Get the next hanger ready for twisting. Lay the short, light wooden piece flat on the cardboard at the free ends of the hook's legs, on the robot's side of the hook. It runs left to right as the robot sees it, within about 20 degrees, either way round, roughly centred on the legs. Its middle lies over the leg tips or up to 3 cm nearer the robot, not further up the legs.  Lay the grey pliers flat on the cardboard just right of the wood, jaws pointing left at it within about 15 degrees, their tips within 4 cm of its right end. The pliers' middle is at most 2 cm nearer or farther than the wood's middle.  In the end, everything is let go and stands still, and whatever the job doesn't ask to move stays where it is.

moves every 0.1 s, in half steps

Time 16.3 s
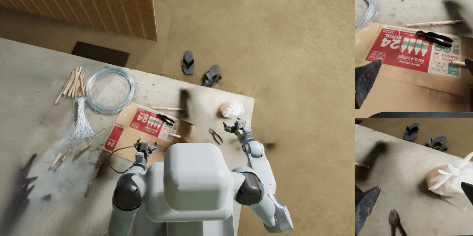C571 R596824363475558578596501529102e621758217 L462826330510559580599501487102e440749185

L511506504494494494500
L521514507488490489500
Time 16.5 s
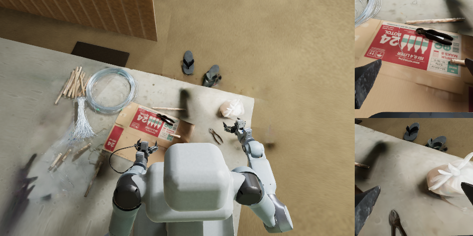C571 R596824363475558578596501529102e621758217 L463827330509562578599498490102e442751186

L534516517483484481493e518538526
L539518521479480480493e517546535
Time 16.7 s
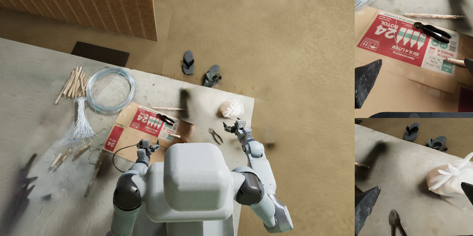C571 R596824363475558578596501529102e621758217 L466830330508567574599490498099e444755188

L547518523479480480490
L547518523481478480493
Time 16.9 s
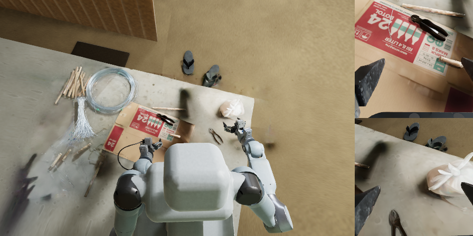C571 R596824363475558578596501529102e621758217 L470833332508572569598483506093e449760192

L545520522481476480491e554550543
L544524520479476480494e548548549
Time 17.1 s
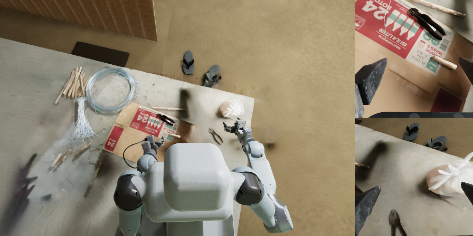C571 R596824363475558578596501529102e621758217 L474835334507577564596477517089e455765196

L541526520477478483491
L543526521477476483494
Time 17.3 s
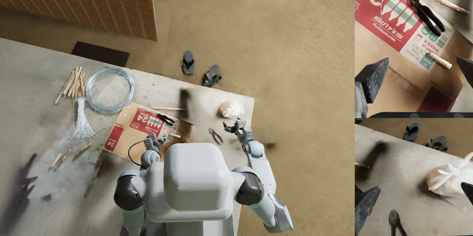C571 R596824363475558578596501529102e621758217 L478838335507582557592473528084e460769201

L543526521481474485491
L544528520480474487494
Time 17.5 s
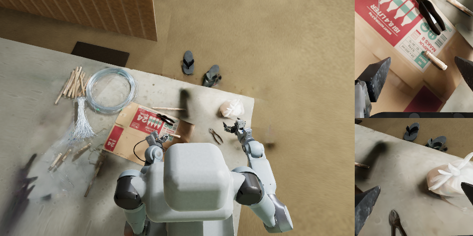C571 R596824363475558578596501529102e621758217 L482841337506585552587471539080e464773207

L548530517478474486491e524536568
L540528522479474488494e497536576
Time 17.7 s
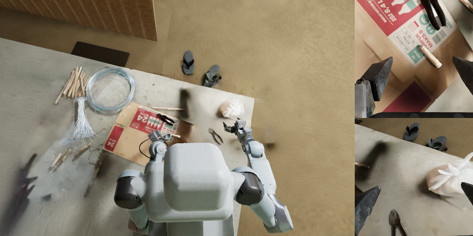C571 R596824363475558578596501529102e621758217 L486844338505589545581470550075e467777214

L537528520478472490491
L540530519480472491494
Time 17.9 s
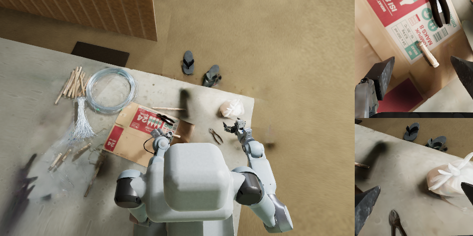C571 R596824363475558578596501529102e621758217 L490847339504592538574471561071e467780222

L542530519480472491491e492526582
L539534517479472493494e485524585
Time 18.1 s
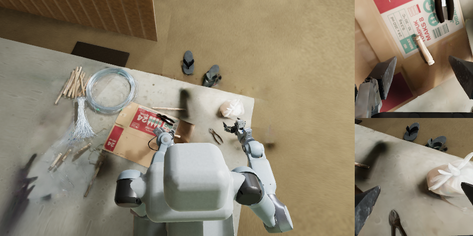C571 R596824363475558578596501529102e621758217 L494850341504595531565474571066e467782229

L534534521480472496491
L536536517480472496494
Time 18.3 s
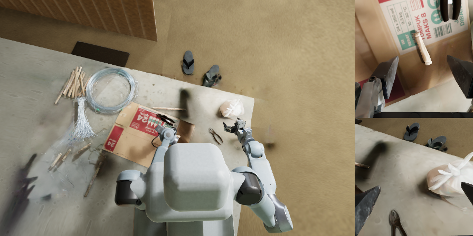C571 R596824363475558578596501529102e621758217 L497854342503597525557478579062e467784237

L538536514478470495491e493510587
L531538515479470497494e486508588
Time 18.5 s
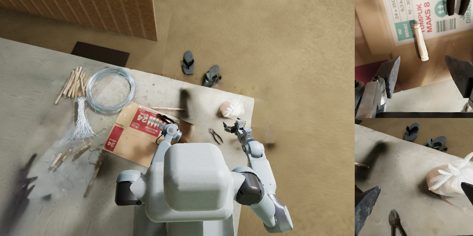C571 R596824363475558578596501529102e621758217 L501857343503598517546483587058e467785245

L514524512487484502500
L512522507490488501494
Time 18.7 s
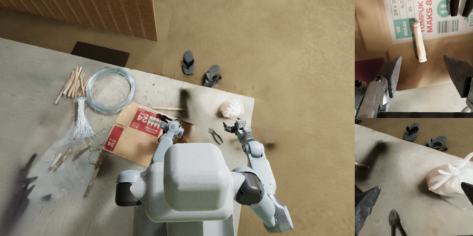C571 R596824363475558578596501529102e621758217 L503860344501599513542487590055e466785251

L514524503488482500494e497500546
L515524506488482500500e489498553
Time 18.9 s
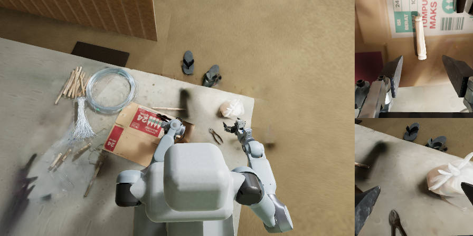C571 R596824363475558578596501529102e621758217 L505862344501600509535491593051e466785255

L505518507492490502500
L503516504493492501500
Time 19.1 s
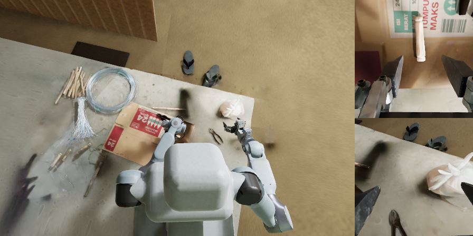C571 R596824363475558578596501529102e621758217 L505864345500600507532494595051e466785259

L504516500493490501500e482496533
L502516501493490501500e472496539
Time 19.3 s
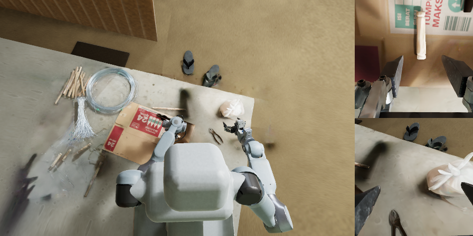C571 R596824363475558578596501529102e621758217 L506865345501600504528496596051e465784261

L495516504494492503500
L501516503494492503500
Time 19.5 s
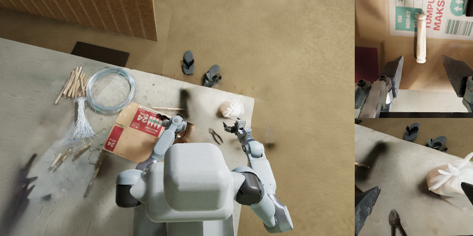C571 R596824363475558578596501529102e621758217 L506867345500600502525498597051e463784264

L503512499495492502500e483494532
L500506500e476496523
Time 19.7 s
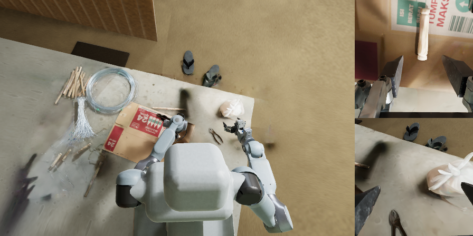C571 R596824363475558578596501529102e621758217 L507868344500600500522500598051e462784267

L490502506
hold
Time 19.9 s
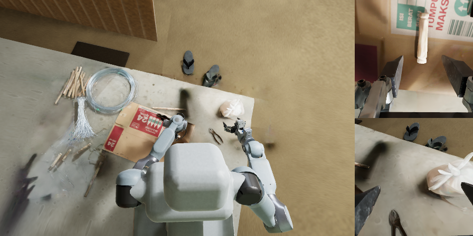C571 R596824363475558578596501529102e621758217 L506868345499600500522500597051e461784267

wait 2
L501516503500502500500
L503530504
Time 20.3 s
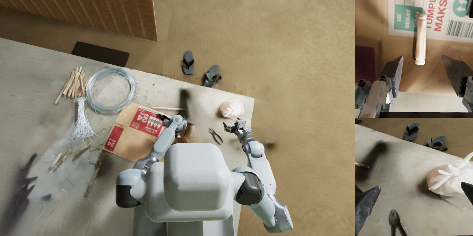C571 R596824363475558578596501529102e621758217 L506870346499600501523500597051e461783268

L504540500498504499500e484494525
L506544501498506499500e478492531
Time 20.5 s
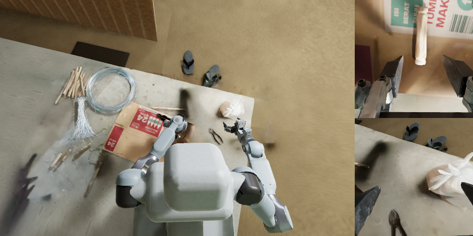C571 R596824363475558578596501529102e621758217 L508874346501600500524500597051e460783270

L494540503500506504500
L496532498
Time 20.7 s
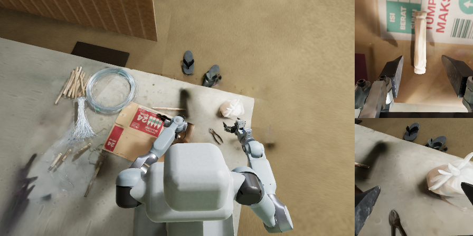C571 R596824363475558578596501529102e621758217 L507877346499600500526500597051e459782272

L500522496e482494520
L501514498e472492526
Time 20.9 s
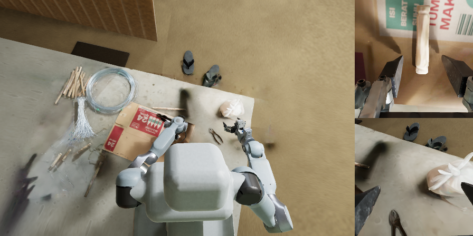C571 R596824363475558578596501529102e621758217 L508879345500600500525500597051e458782274

L491508504501502503460
L497502501500500500460
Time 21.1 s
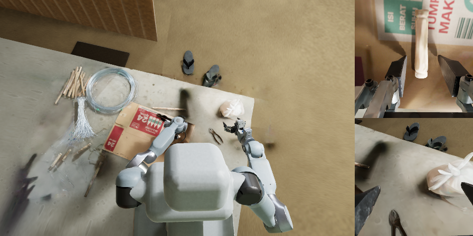C571 R596824363475558578596501529102e621758217 L507880346499600500526500597032e456781275

L498500499500500500460
L500500500500500500478
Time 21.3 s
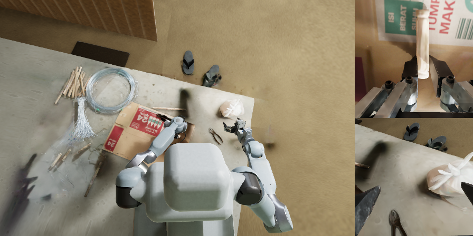C571 R596824363475558578596501529102e621758217 L507880346499600500526500597015e456781275

L500500500500500500486
L500500500500500500486
L500500500500500500486
L500486500
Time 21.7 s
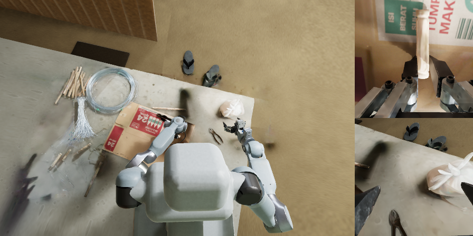C571 R596824363475558578596501529102e621758217 L507880346499600500526501597015e456781275

L500472500
L502456501
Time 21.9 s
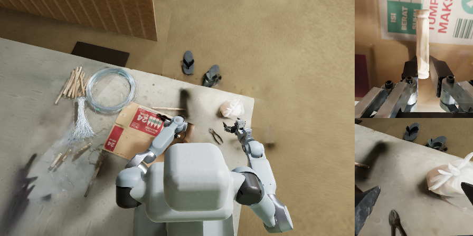C571 R596824363475558578596501529102e621758217 L507876345499600499526501597015e454781276

L502450501e457486524
L504468502e461486524
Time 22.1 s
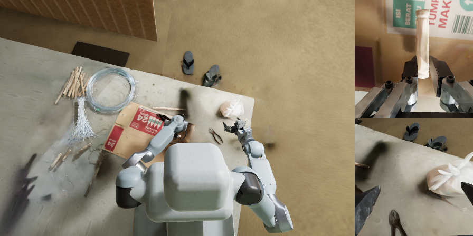C571 R596824363475558578596501529102e621758217 L507872345500600499525501597015e451780277

L496486507
L503498499
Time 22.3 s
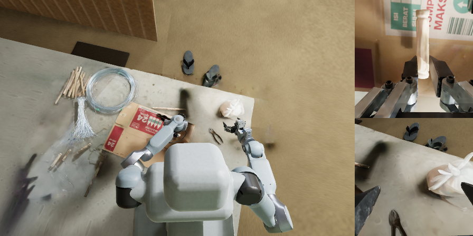C571 R596824363475558578596501529102e621758217 L507871346499600500526500597015e450779279

hold
hold
L473488503500496500490
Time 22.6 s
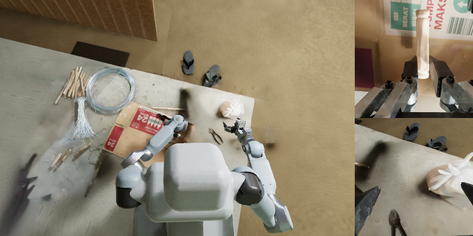C571 R596824363475558578596501529102e621758217 L506871346499600500526500597015e449779278

L448478508
L430480512500492500490
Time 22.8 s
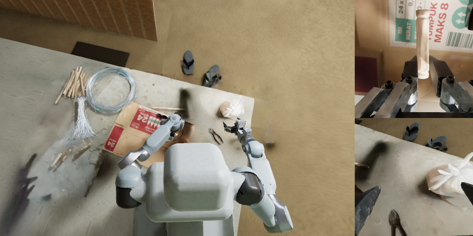C571 R596824363475558578596501529102e621758217 L500869347499600500523500597015e445779278

L431488510501492498490e438482500
L429492509501494498490e436480501
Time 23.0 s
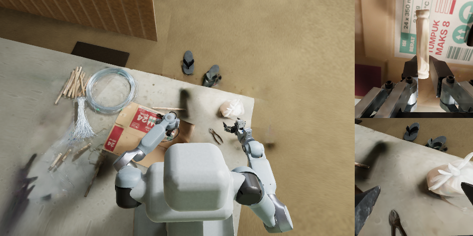C571 R596824363475558578596501529102e621758217 L493868347500600499520501598015e439777277

L450494512
L460496510500498500490
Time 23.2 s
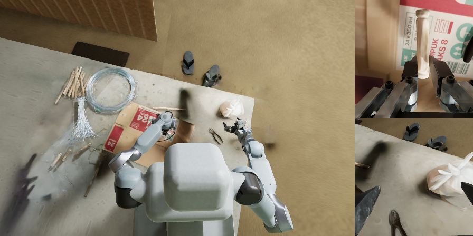C571 R596824363475558578596501529102e621758217 L488868348500600500520500598015e435776277

L447498510500496500490
L422500514502492501490
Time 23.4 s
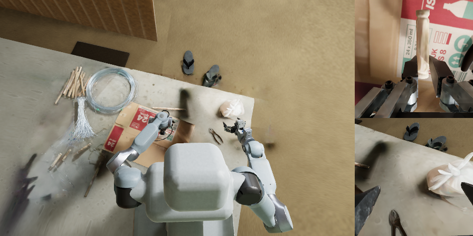C571 R596824363475558578596501529102e621758217 L482868349499600500518500598015e432775277

L451502507e462482502
L456506505500496500490e464482503
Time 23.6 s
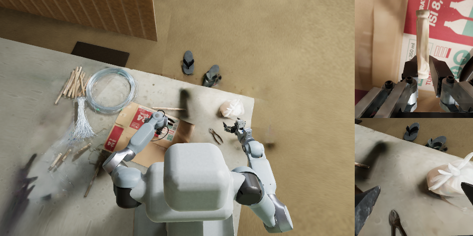C571 R596824363475558578596501529102e621758217 L477868349500600500516500599015e428773276

L441508511500496500490
L423510512500494500490
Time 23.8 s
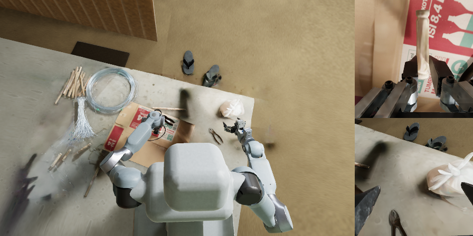C571 R596824363475558578596501529102e621758217 L471869351500600500514500599015e425772276

L446508507
L460518503500496500490
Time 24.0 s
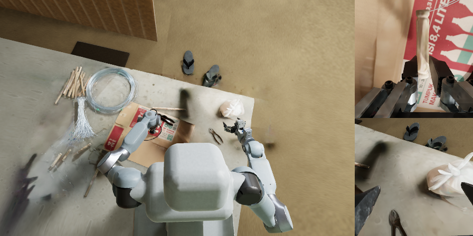C571 R596824363475558578596501529102e621758217 L466870352500600500513500599015e423771275

L462524502
L452524501499496502490e482488504
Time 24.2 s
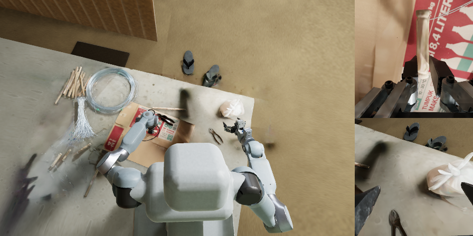C571 R596824363475558578596501529102e621758217 L462872352500600500512500599015e422770275

L461520501e485488507
L470514504499498502490
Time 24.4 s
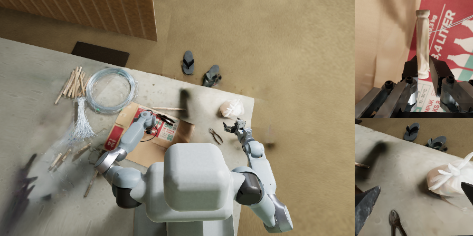C571 R596824363475558578596501529102e621758217 L458874352500600500511500599015e420769275

L485516503
L492518502
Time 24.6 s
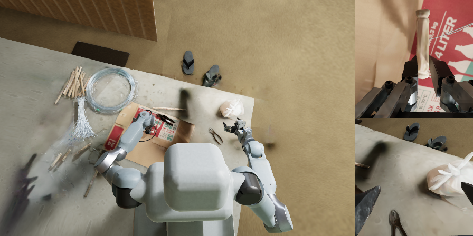C571 R596824363475558578596501529102e621758217 L457875352500600500510500599015e420769276

L497518501
L499516502
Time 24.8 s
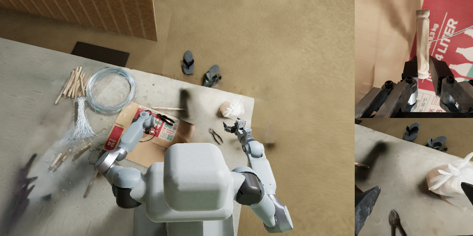C571 R596824363475558578596501529102e621758217 L456877352500600500510500599015e421770276

L499516502
L499516502
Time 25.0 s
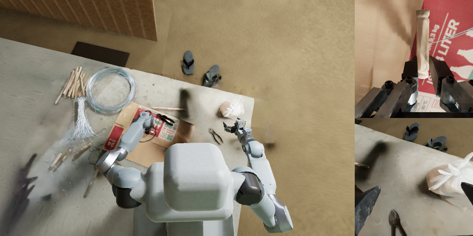C571 R596824363475558578596501529102e621758217 L456878353500600500510500599015e422770276

L498512499
L500506500500500500514
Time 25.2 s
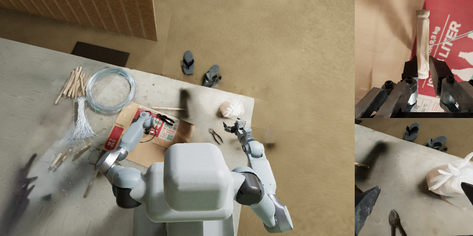C571 R596824363475558578596501529102e621758217 L456879353499600500510500599016e422770276

L502504501500500500514
L503502499500500500512
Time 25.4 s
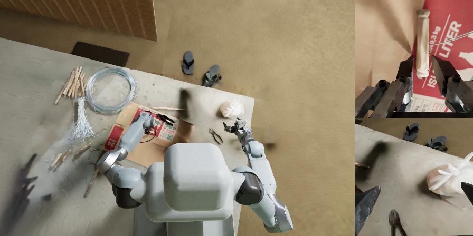C571 R596824363475558578596501529102e621758217 L456880352500600500510500599025e422770276

hold
hold
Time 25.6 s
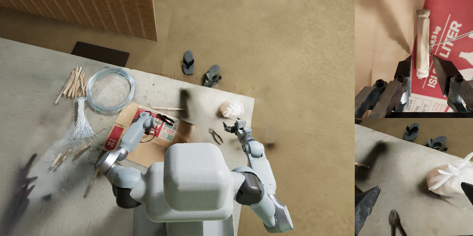C571 R596824363475558578596501529102e621758217 L456880352499600500510500599027e422770276

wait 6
R489520494493496496495 L500480500
R480542487485494490495 L498458499
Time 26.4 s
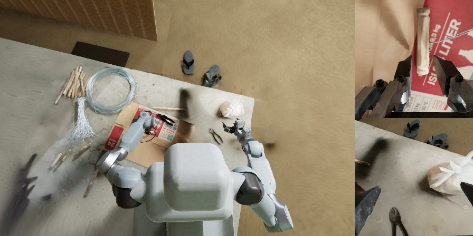C571 R595827362476561575595500531100e621758218 L456877352499600500510500599027e421770276

R474556486480490487489 L487438499501500498511
R469558485479488488492 L478430499501500498511
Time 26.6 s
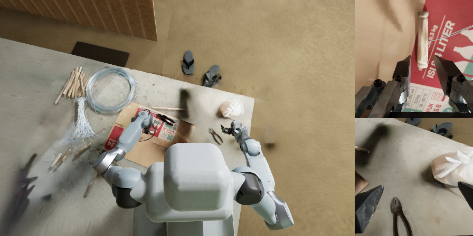C571 R592833360476568569594498534094e623758221 L455871352500600500510500599033e418768275

R474548488483490489495 L475440500500500500508
R474548488482492490491e524498540 L471444498500500500516
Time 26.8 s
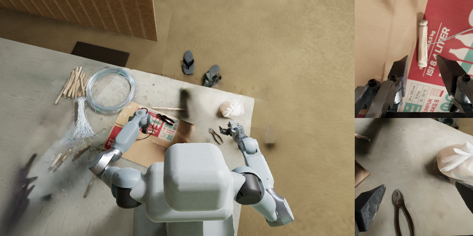C571 R590838359477573564593497537090e624759225 L452865352500600499510501599039e414765274

R475554487481490489492e528496549 L462442495500500500514
R477554488482488488494 L454442497502500501510e445458493
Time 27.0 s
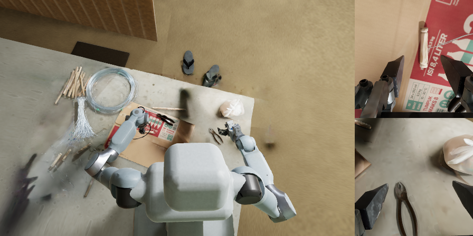C571 R587843357477578558591496541084e627759229 L448860351500600499510501600049e410762273

R475556487481488489491 L455446494501500498516e445452493
R476556489480488491493 L448446494502502501514
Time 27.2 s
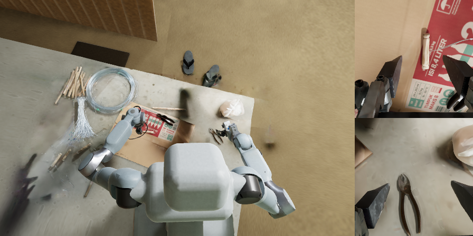C571 R585849356478583551589496545079e627760234 L443854350500600500510500600057e404758272

R478556490482488492495e516502561 L447448496502502501510
R481558489481488489491e535486578 L451452494500500500514
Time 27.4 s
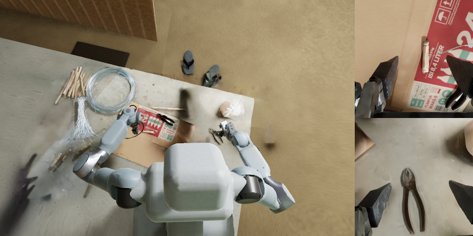C571 R582854354478587545587497548076e629760241 L438849350500600500510500599064e400754270

R486558488481488489492 L452458492500500500512e460456490
R486550492484488491494 L457464495500500500509e463456493
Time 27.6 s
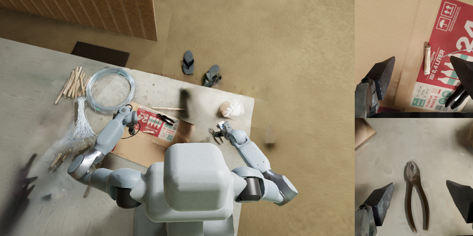C571 R580860353479590538585498552070e633758249 L434846348500600500510500600072e397750269

R494538494488492493500e525476571 L469474499
R497530496489494494493e517480560 L482484499500502500507
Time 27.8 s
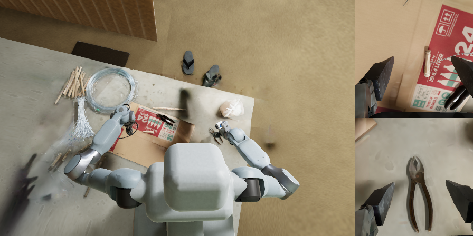C571 R579863353480592534584499554068e635756256 L431844348500600500510500600075e395748269

R501526498491494495494 L487488499500502500506
R500524500493494496500 L485488499500500500505
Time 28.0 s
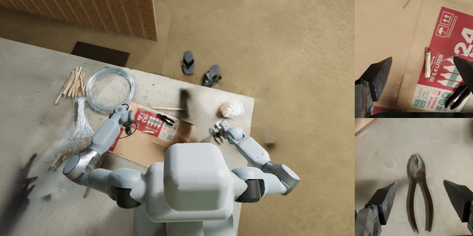C571 R579866353480593531583499556064e636755260 L430843348500600500510500599079e394747268

R501520498495496497500 L488490498
R501518498495496497500 L490492497
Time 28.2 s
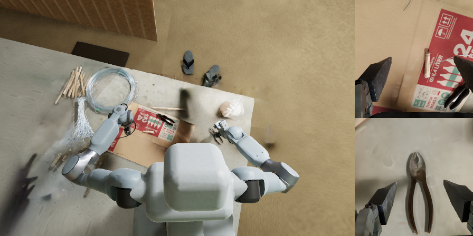C571 R579868352481594529582499557063e636754263 L429842348500600500510500599079e393746268

R499518497494496499500e505490532 L490494497
R501516498494496499500 L490494497e490484501
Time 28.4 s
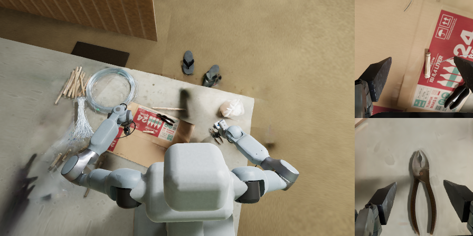C571 R579869352481594527581500558063e636754265 L428841348500600500510500599079e393745268

R504514500495496497500 L490492497e488482500
R503510499 L493492501
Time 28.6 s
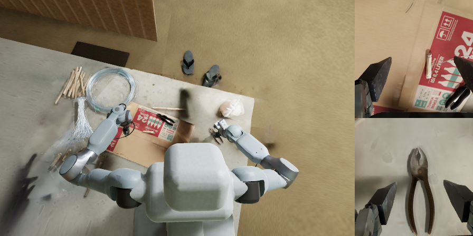C571 R579870352481595525581501559063e636754267 L427841347500600500510500599079e392744268

R497506501 L496496503
Re504492514
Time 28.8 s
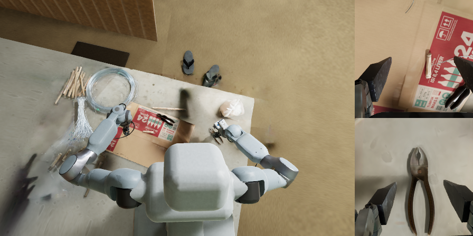C571 R579871352481595525581501559063e636753268 L427841348500600500510500599079e392744268

Re506490515
R504500500
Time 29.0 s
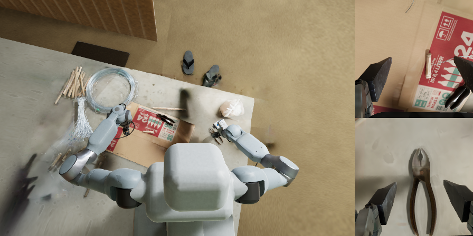C571 R579871352481595525581501559063e636753269 L427841348500600500510500599079e392744268

hold
hold
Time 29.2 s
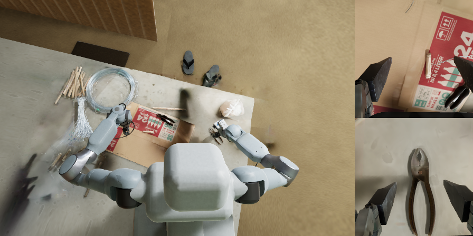C571 R579871352481595525581501559063e636753269 L427840348500600500510500599079e392743268

hold
hold
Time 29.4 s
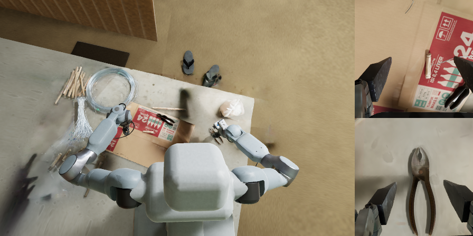C571 R579871352481595524581501559063e636752269 L427840348500600500510500599079e392743268

hold
hold
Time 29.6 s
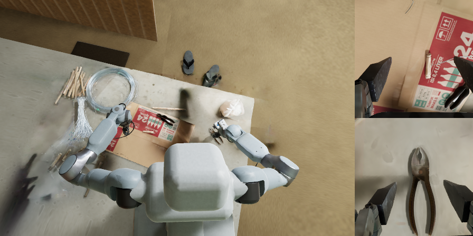C571 R579871352481595524581501559063e636752269 L427840348500600500510500599079e392743268

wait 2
R499518502
R501534503
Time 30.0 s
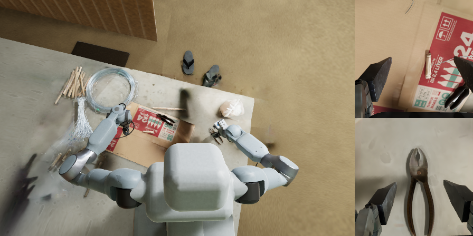C571 R579873353481595525581500559063e636753270 L427840348500600500510500599079e392743268

R498544499
R499542497499502497500
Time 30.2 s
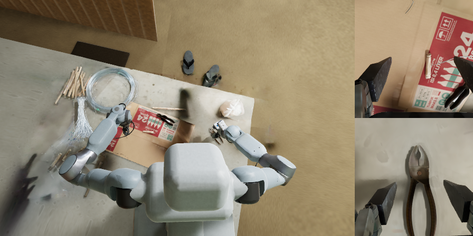C571 R579877353482595525581500559063e634755271 L427840348500600500510500599079e392743268

R499530497e494500524
R496520498e501490528
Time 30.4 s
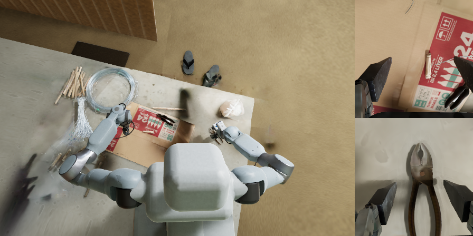C571 R578880352482595525581500558063e633755272 L427840348500600500510500599079e392743268

R504510500500498500460
R504504500500498500460
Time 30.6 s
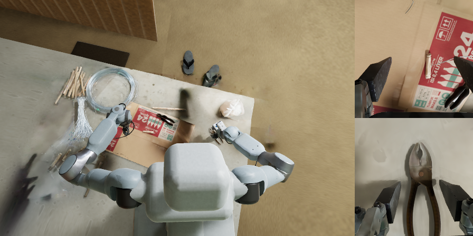C571 R579880352482595525581500559043e634754274 L427840348500600500510500599079e392743268

R503502499498500499460
R500500500500500500467
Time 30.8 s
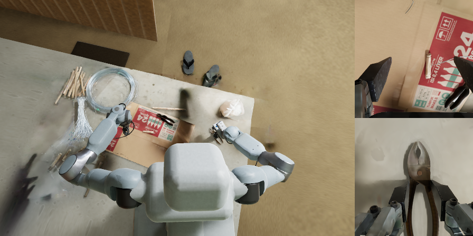C571 R579880353482595525581500559030e634754274 L427840348500600500510500599079e392743268

R498502499500500500471
R498502499500500500471
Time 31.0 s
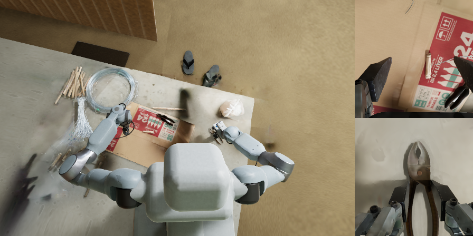C571 R579880353482595525581500559030e634754274 L427840348500600500510500599079e392743268

R498500499500500500471
R498486499
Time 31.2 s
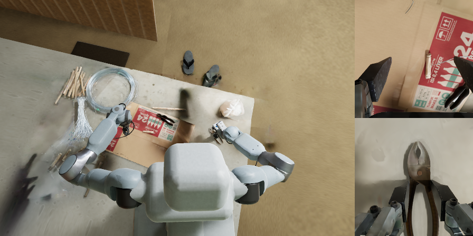C571 R579880352482595525581500559030e634754274 L427840348500600500510500599079e392743268

R500472500
R498456504
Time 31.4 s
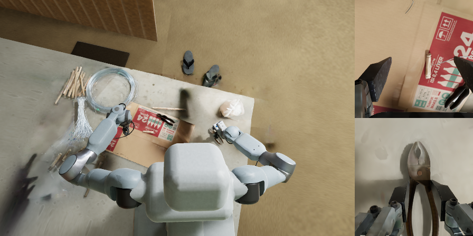C571 R579877352482595524581500559030e635753273 L427840348500600500510500599079e392743268

R499446506
R495464504e518474510
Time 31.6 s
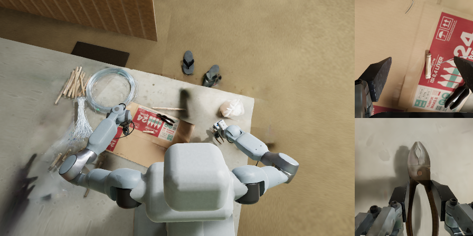C571 R580873352482595524581500558030e637750273 L427840348500600500510500599079e392743268

R495484504e509482512
R497496501
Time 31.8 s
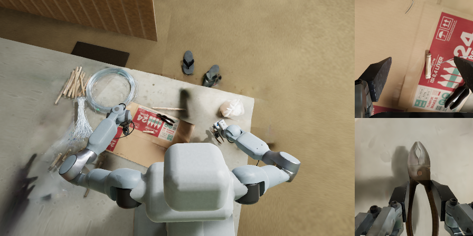C571 R579872352482595525581500559030e638749274 L427840348500600500510500599079e392743268

hold
R500496504
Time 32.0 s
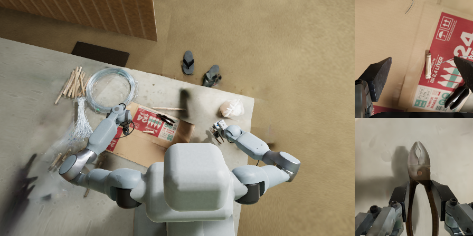C571 R579872352482595525581500559030e638749274 L427840348500600500510500599079e392743268

R500498504
hold
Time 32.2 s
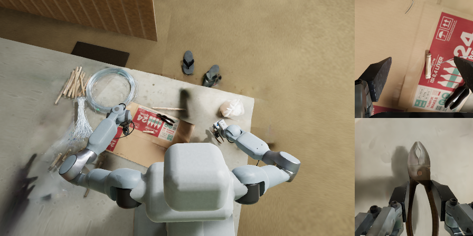C571 R579872352482595525581500559030e638749274 L427840348500600500510500599079e392743268

hold
hold
R473490499500492500490
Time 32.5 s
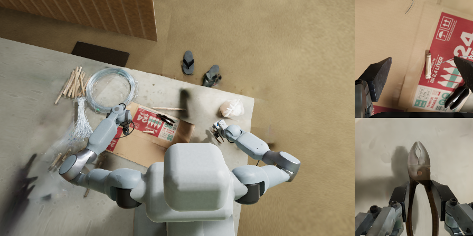C571 R579872352482595525580500559030e638749275 L427840348500600500510500599079e392743268

R445482500500486500490
R420482500499482502490
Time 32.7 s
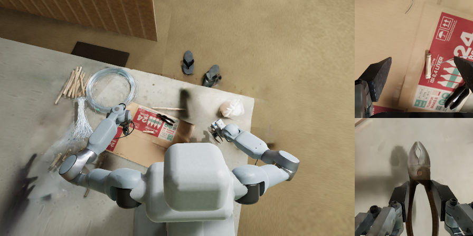C571 R574870352481595524577500563030e637749276 L427840348500600500510500599079e392743268

R414486499499480502490e483502543
R420490497499480502490e482498549
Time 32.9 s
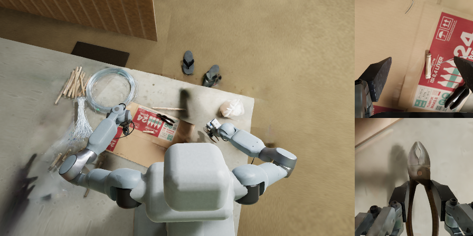C571 R565869352479595522573500568030e635750280 L427840348500600500510500599079e392743268

R422492501502480501490
R420494500502480501490
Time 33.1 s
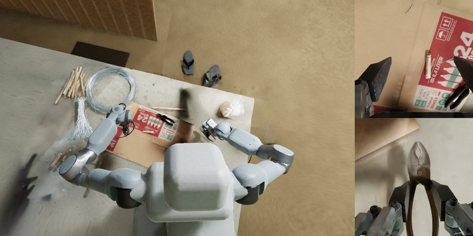C571 R558868352478595521568500573030e633750285 L427840348500600500510500599079e392743268

R418494496500480500490
R449496497500488500490e484486550
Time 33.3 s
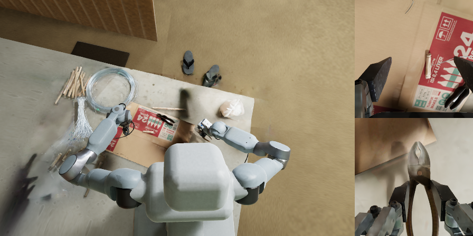C571 R551868351476595519564501577030e631750289 L427840348500600500510500599079e392743268

R452496501500486500490
R443500501501482498490
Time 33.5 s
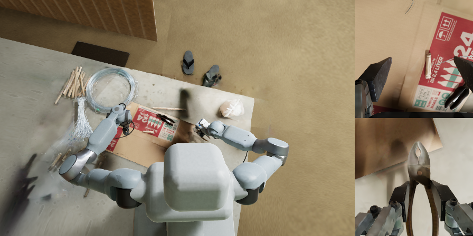C571 R547868352476595518560500580030e629749294 L427840348500600500510500599079e392743268

R419498499500480500490
R449498497499488502490e475490546
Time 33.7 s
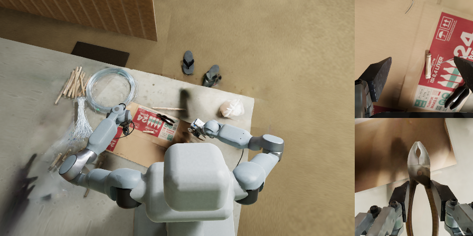C571 R539867351474595516555501583030e625750298 L427840348500600500510500599079e392743268

R456500501500488500490
R448502503501484498490
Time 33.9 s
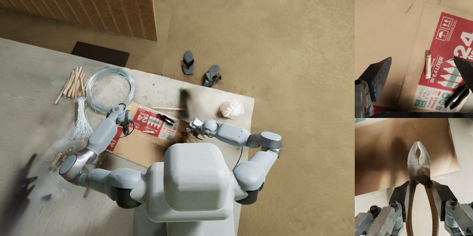C571 R535868351474595515552500586030e623749302 L427840348500600500510500599079e392743268

R419500499500480500490
R450500500500488500490e465486547
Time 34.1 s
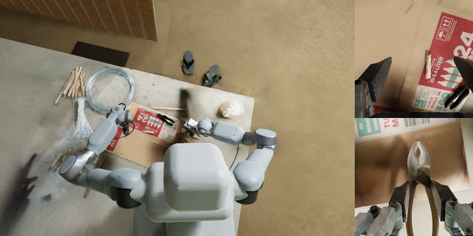C571 R529867351473595514547501588030e619750305 L427840348500600500510500599079e392743268

R454502500500488500490e464482549
R448504503502482496490
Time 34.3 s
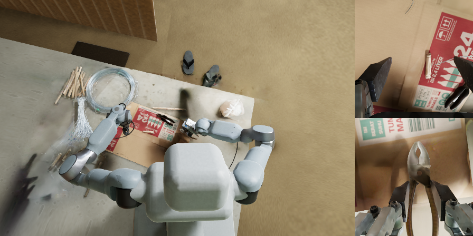C571 R524868351472595512543501591030e615748311 L427840348500600500510500599079e392743268

R420500500500480500490
R450500500500488500490
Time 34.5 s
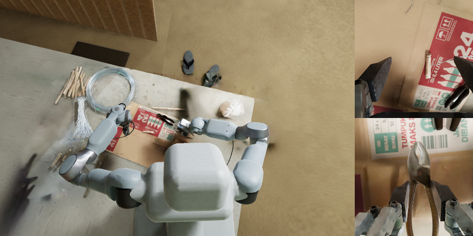C571 R516867351471595511537501593030e609748314 L427840348500600500510500599079e392743268

R458504502501488498490e456482542
R445508500501484498490e440478551
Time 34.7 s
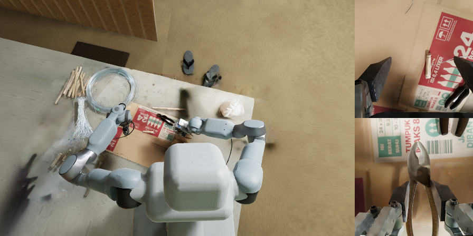C571 R512868350471595509533501594030e605747318 L427840348500600500510500599079e392743268

R421502502502480501490
R456504501500488500490
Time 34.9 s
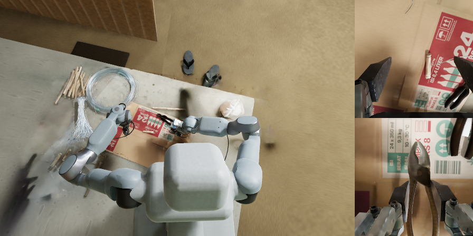C571 R505868350470595508527501596030e599746322 L427840348500600500510500599079e392743268

R458508502501488498490
R444512501501484498490e431484535
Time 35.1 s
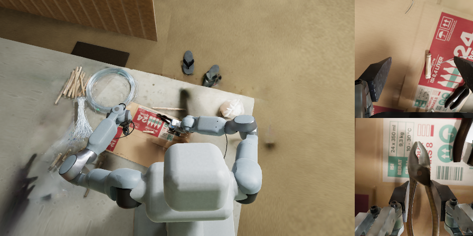C571 R501869350470595506523501597030e594745324 L427840348500600500510500599079e392743268

R419508499500480500490e411482538
R456506505501486498490
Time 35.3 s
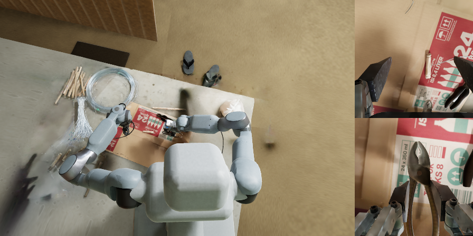C571 R493870350469595504517501599030e586744327 L427840348500600500510500599079e392743268

R468514508503492499490
R467520502501492498490
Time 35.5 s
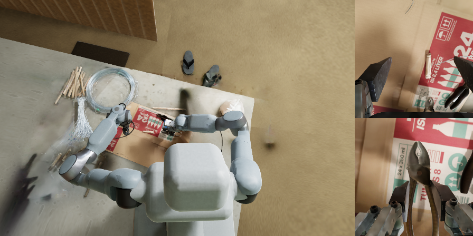C571 R490871351470595504514500599030e583744328 L427840348500600500510500599079e392743268

R453516495500492500490
R462514498500494500490
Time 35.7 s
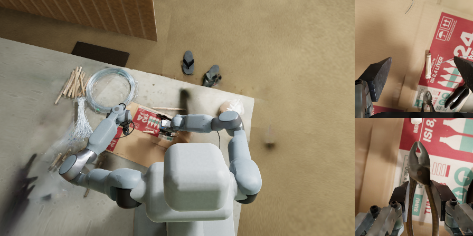C571 R486872350469595503512501599030e578745328 L427840348500600500510500599079e392743268

R475514500e460498506
R484516500e469498503
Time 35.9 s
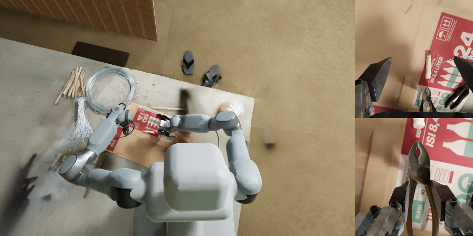C571 R483874350469595502511501599030e574745328 L427840348500600500510500599080e392743268

R492516502
R498516504
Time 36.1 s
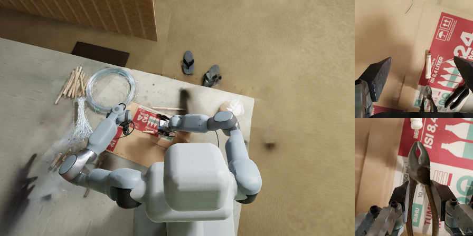C571 R483875351470595503511500599030e573745328 L427840348500600500510500599080e392743268

R493516496
R493516496
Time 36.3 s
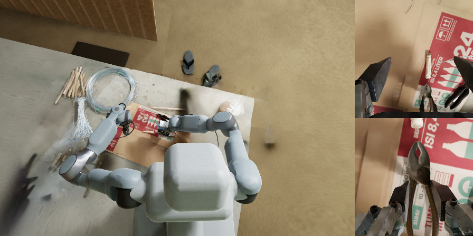C571 R483877351470595503511500599030e572746328 L427840348500600500510500599080e392743268

R493516496
R495512497
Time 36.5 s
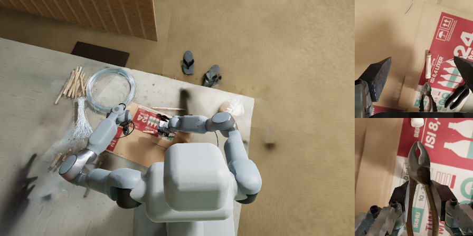C571 R482878350470595503511500599030e571747327 L427840348500600500510500599080e392743268

R495506497
R497502496
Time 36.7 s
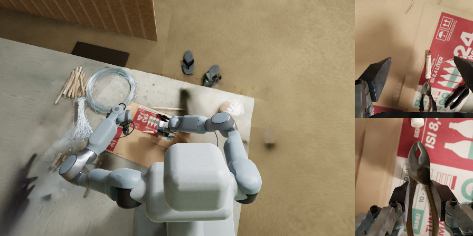C571 R482878351470595503511500599030e570747327 L427840348500600500510500599080e392743268

R497502496
R497502496
R497500496
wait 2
R498500499500498500519
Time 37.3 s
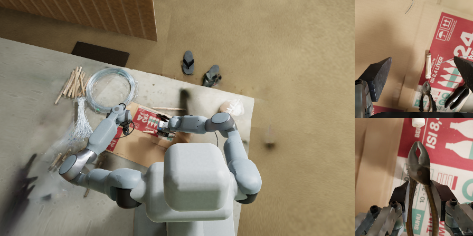C571 R482879350470595503511501599030e570747327 L427840348500600500510500599080e392743268

R498500499500498500519
R499500502500500500517
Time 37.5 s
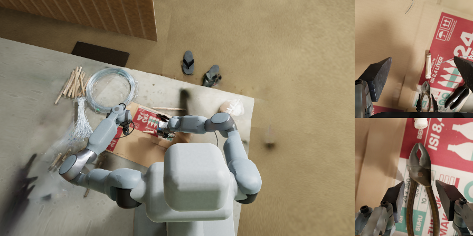C571 R482878350469595502510501599045e570747327 L427840348500600500510500599080e392743268

R503500504500500500506
hold
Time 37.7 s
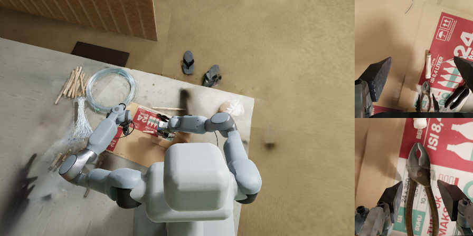C571 R482878350469595502510501599048e570747327 L427840348500600500510500599080e392743268

hold
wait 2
R500482500
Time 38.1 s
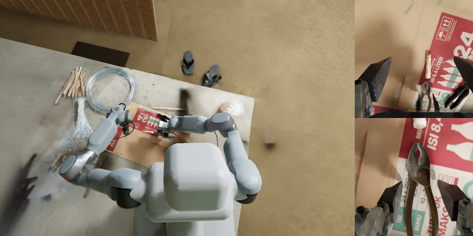C571 R482878350470595502510501600048e570747327 L427840348500600500510500599080e392743268

R500464500
R500438500500500500507
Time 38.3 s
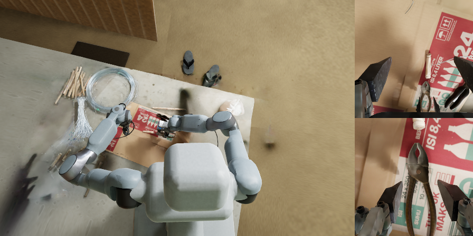C571 R483874350470595502510501599049e573745329 L427840348500600500510500599080e392743268

R501422498500500500507
R503408499501500503516
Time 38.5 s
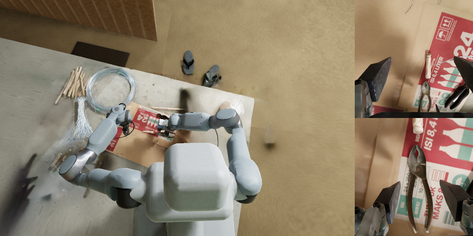C571 R484866350471596502510501599056e577741331 L427840348500600500510500599080e392743268

R504402497501500503512
R509406496501498503517
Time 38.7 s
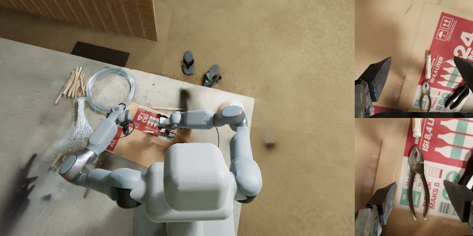C571 R485857350470595503511500599066e582736333 L427840348500600500510500599080e392743268

R507410495501498503512e532432524
R509428496500500500513e519434524
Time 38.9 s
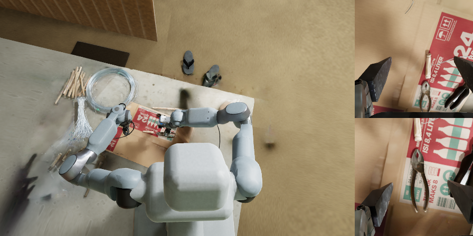C571 R486849350470595502511501599075e585730335 L427840348500600500510500599080e392743268

R510444499503498499507
R508472498
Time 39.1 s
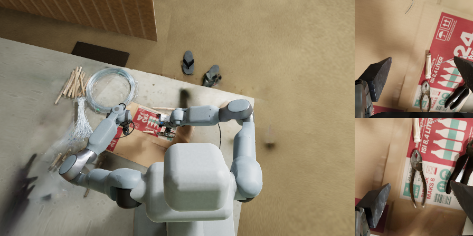C571 R487844350470595503510500599079e586726336 L427840348500600500510500599080e392743268

R504490497e502484505
R498496499e495490504
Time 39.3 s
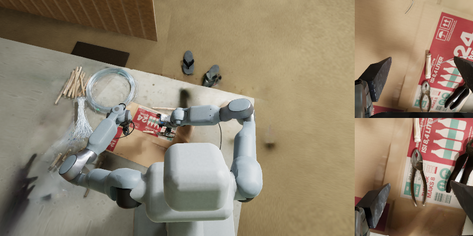C571 R487844350470595503511500599080e586724337 L427840348500600500510500599080e392743268

hold
hold
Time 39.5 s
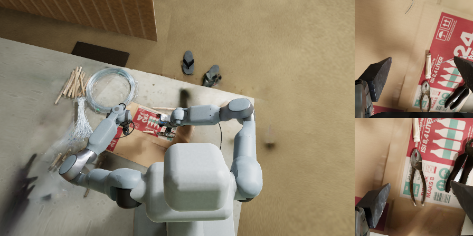C571 R487844350470595503510500599080e586724337 L427840348500600500510500599080e392743268

R497500496
hold
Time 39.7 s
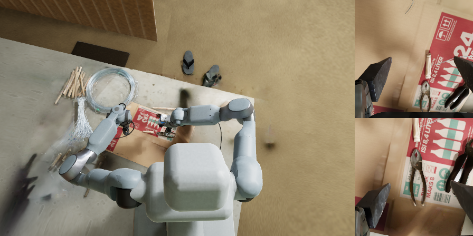C571 R487844350470595503510500599080e586724337 L427840348500600500510500599080e392743268

hold
hold
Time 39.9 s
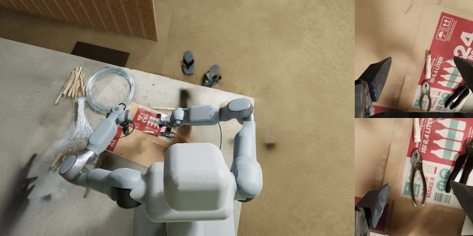C571 R487844350470595503510500599080e586724337 L427840348500600500510500599080e392743268

hold
hold
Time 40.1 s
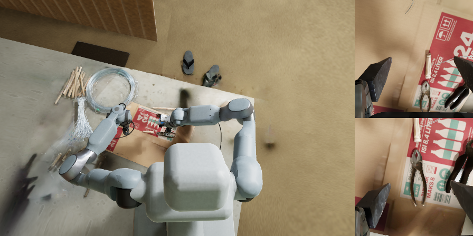C571 R487844350470595503510500599080e586724337 L427840348500600500510500599080e392743268

hold
hold
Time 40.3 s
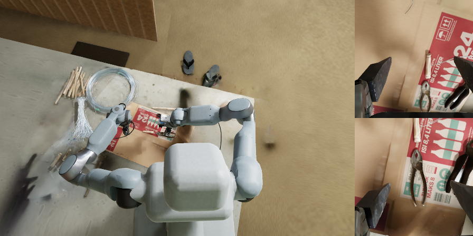C571 R487844350470595503510500599080e586724337 L427840348500600500510500599080e392743268

hold
hold
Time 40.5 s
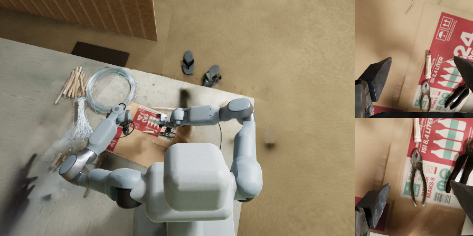C571 R487844350470595503510500599080e586724337 L427840348500600500510500599080e392743268

done
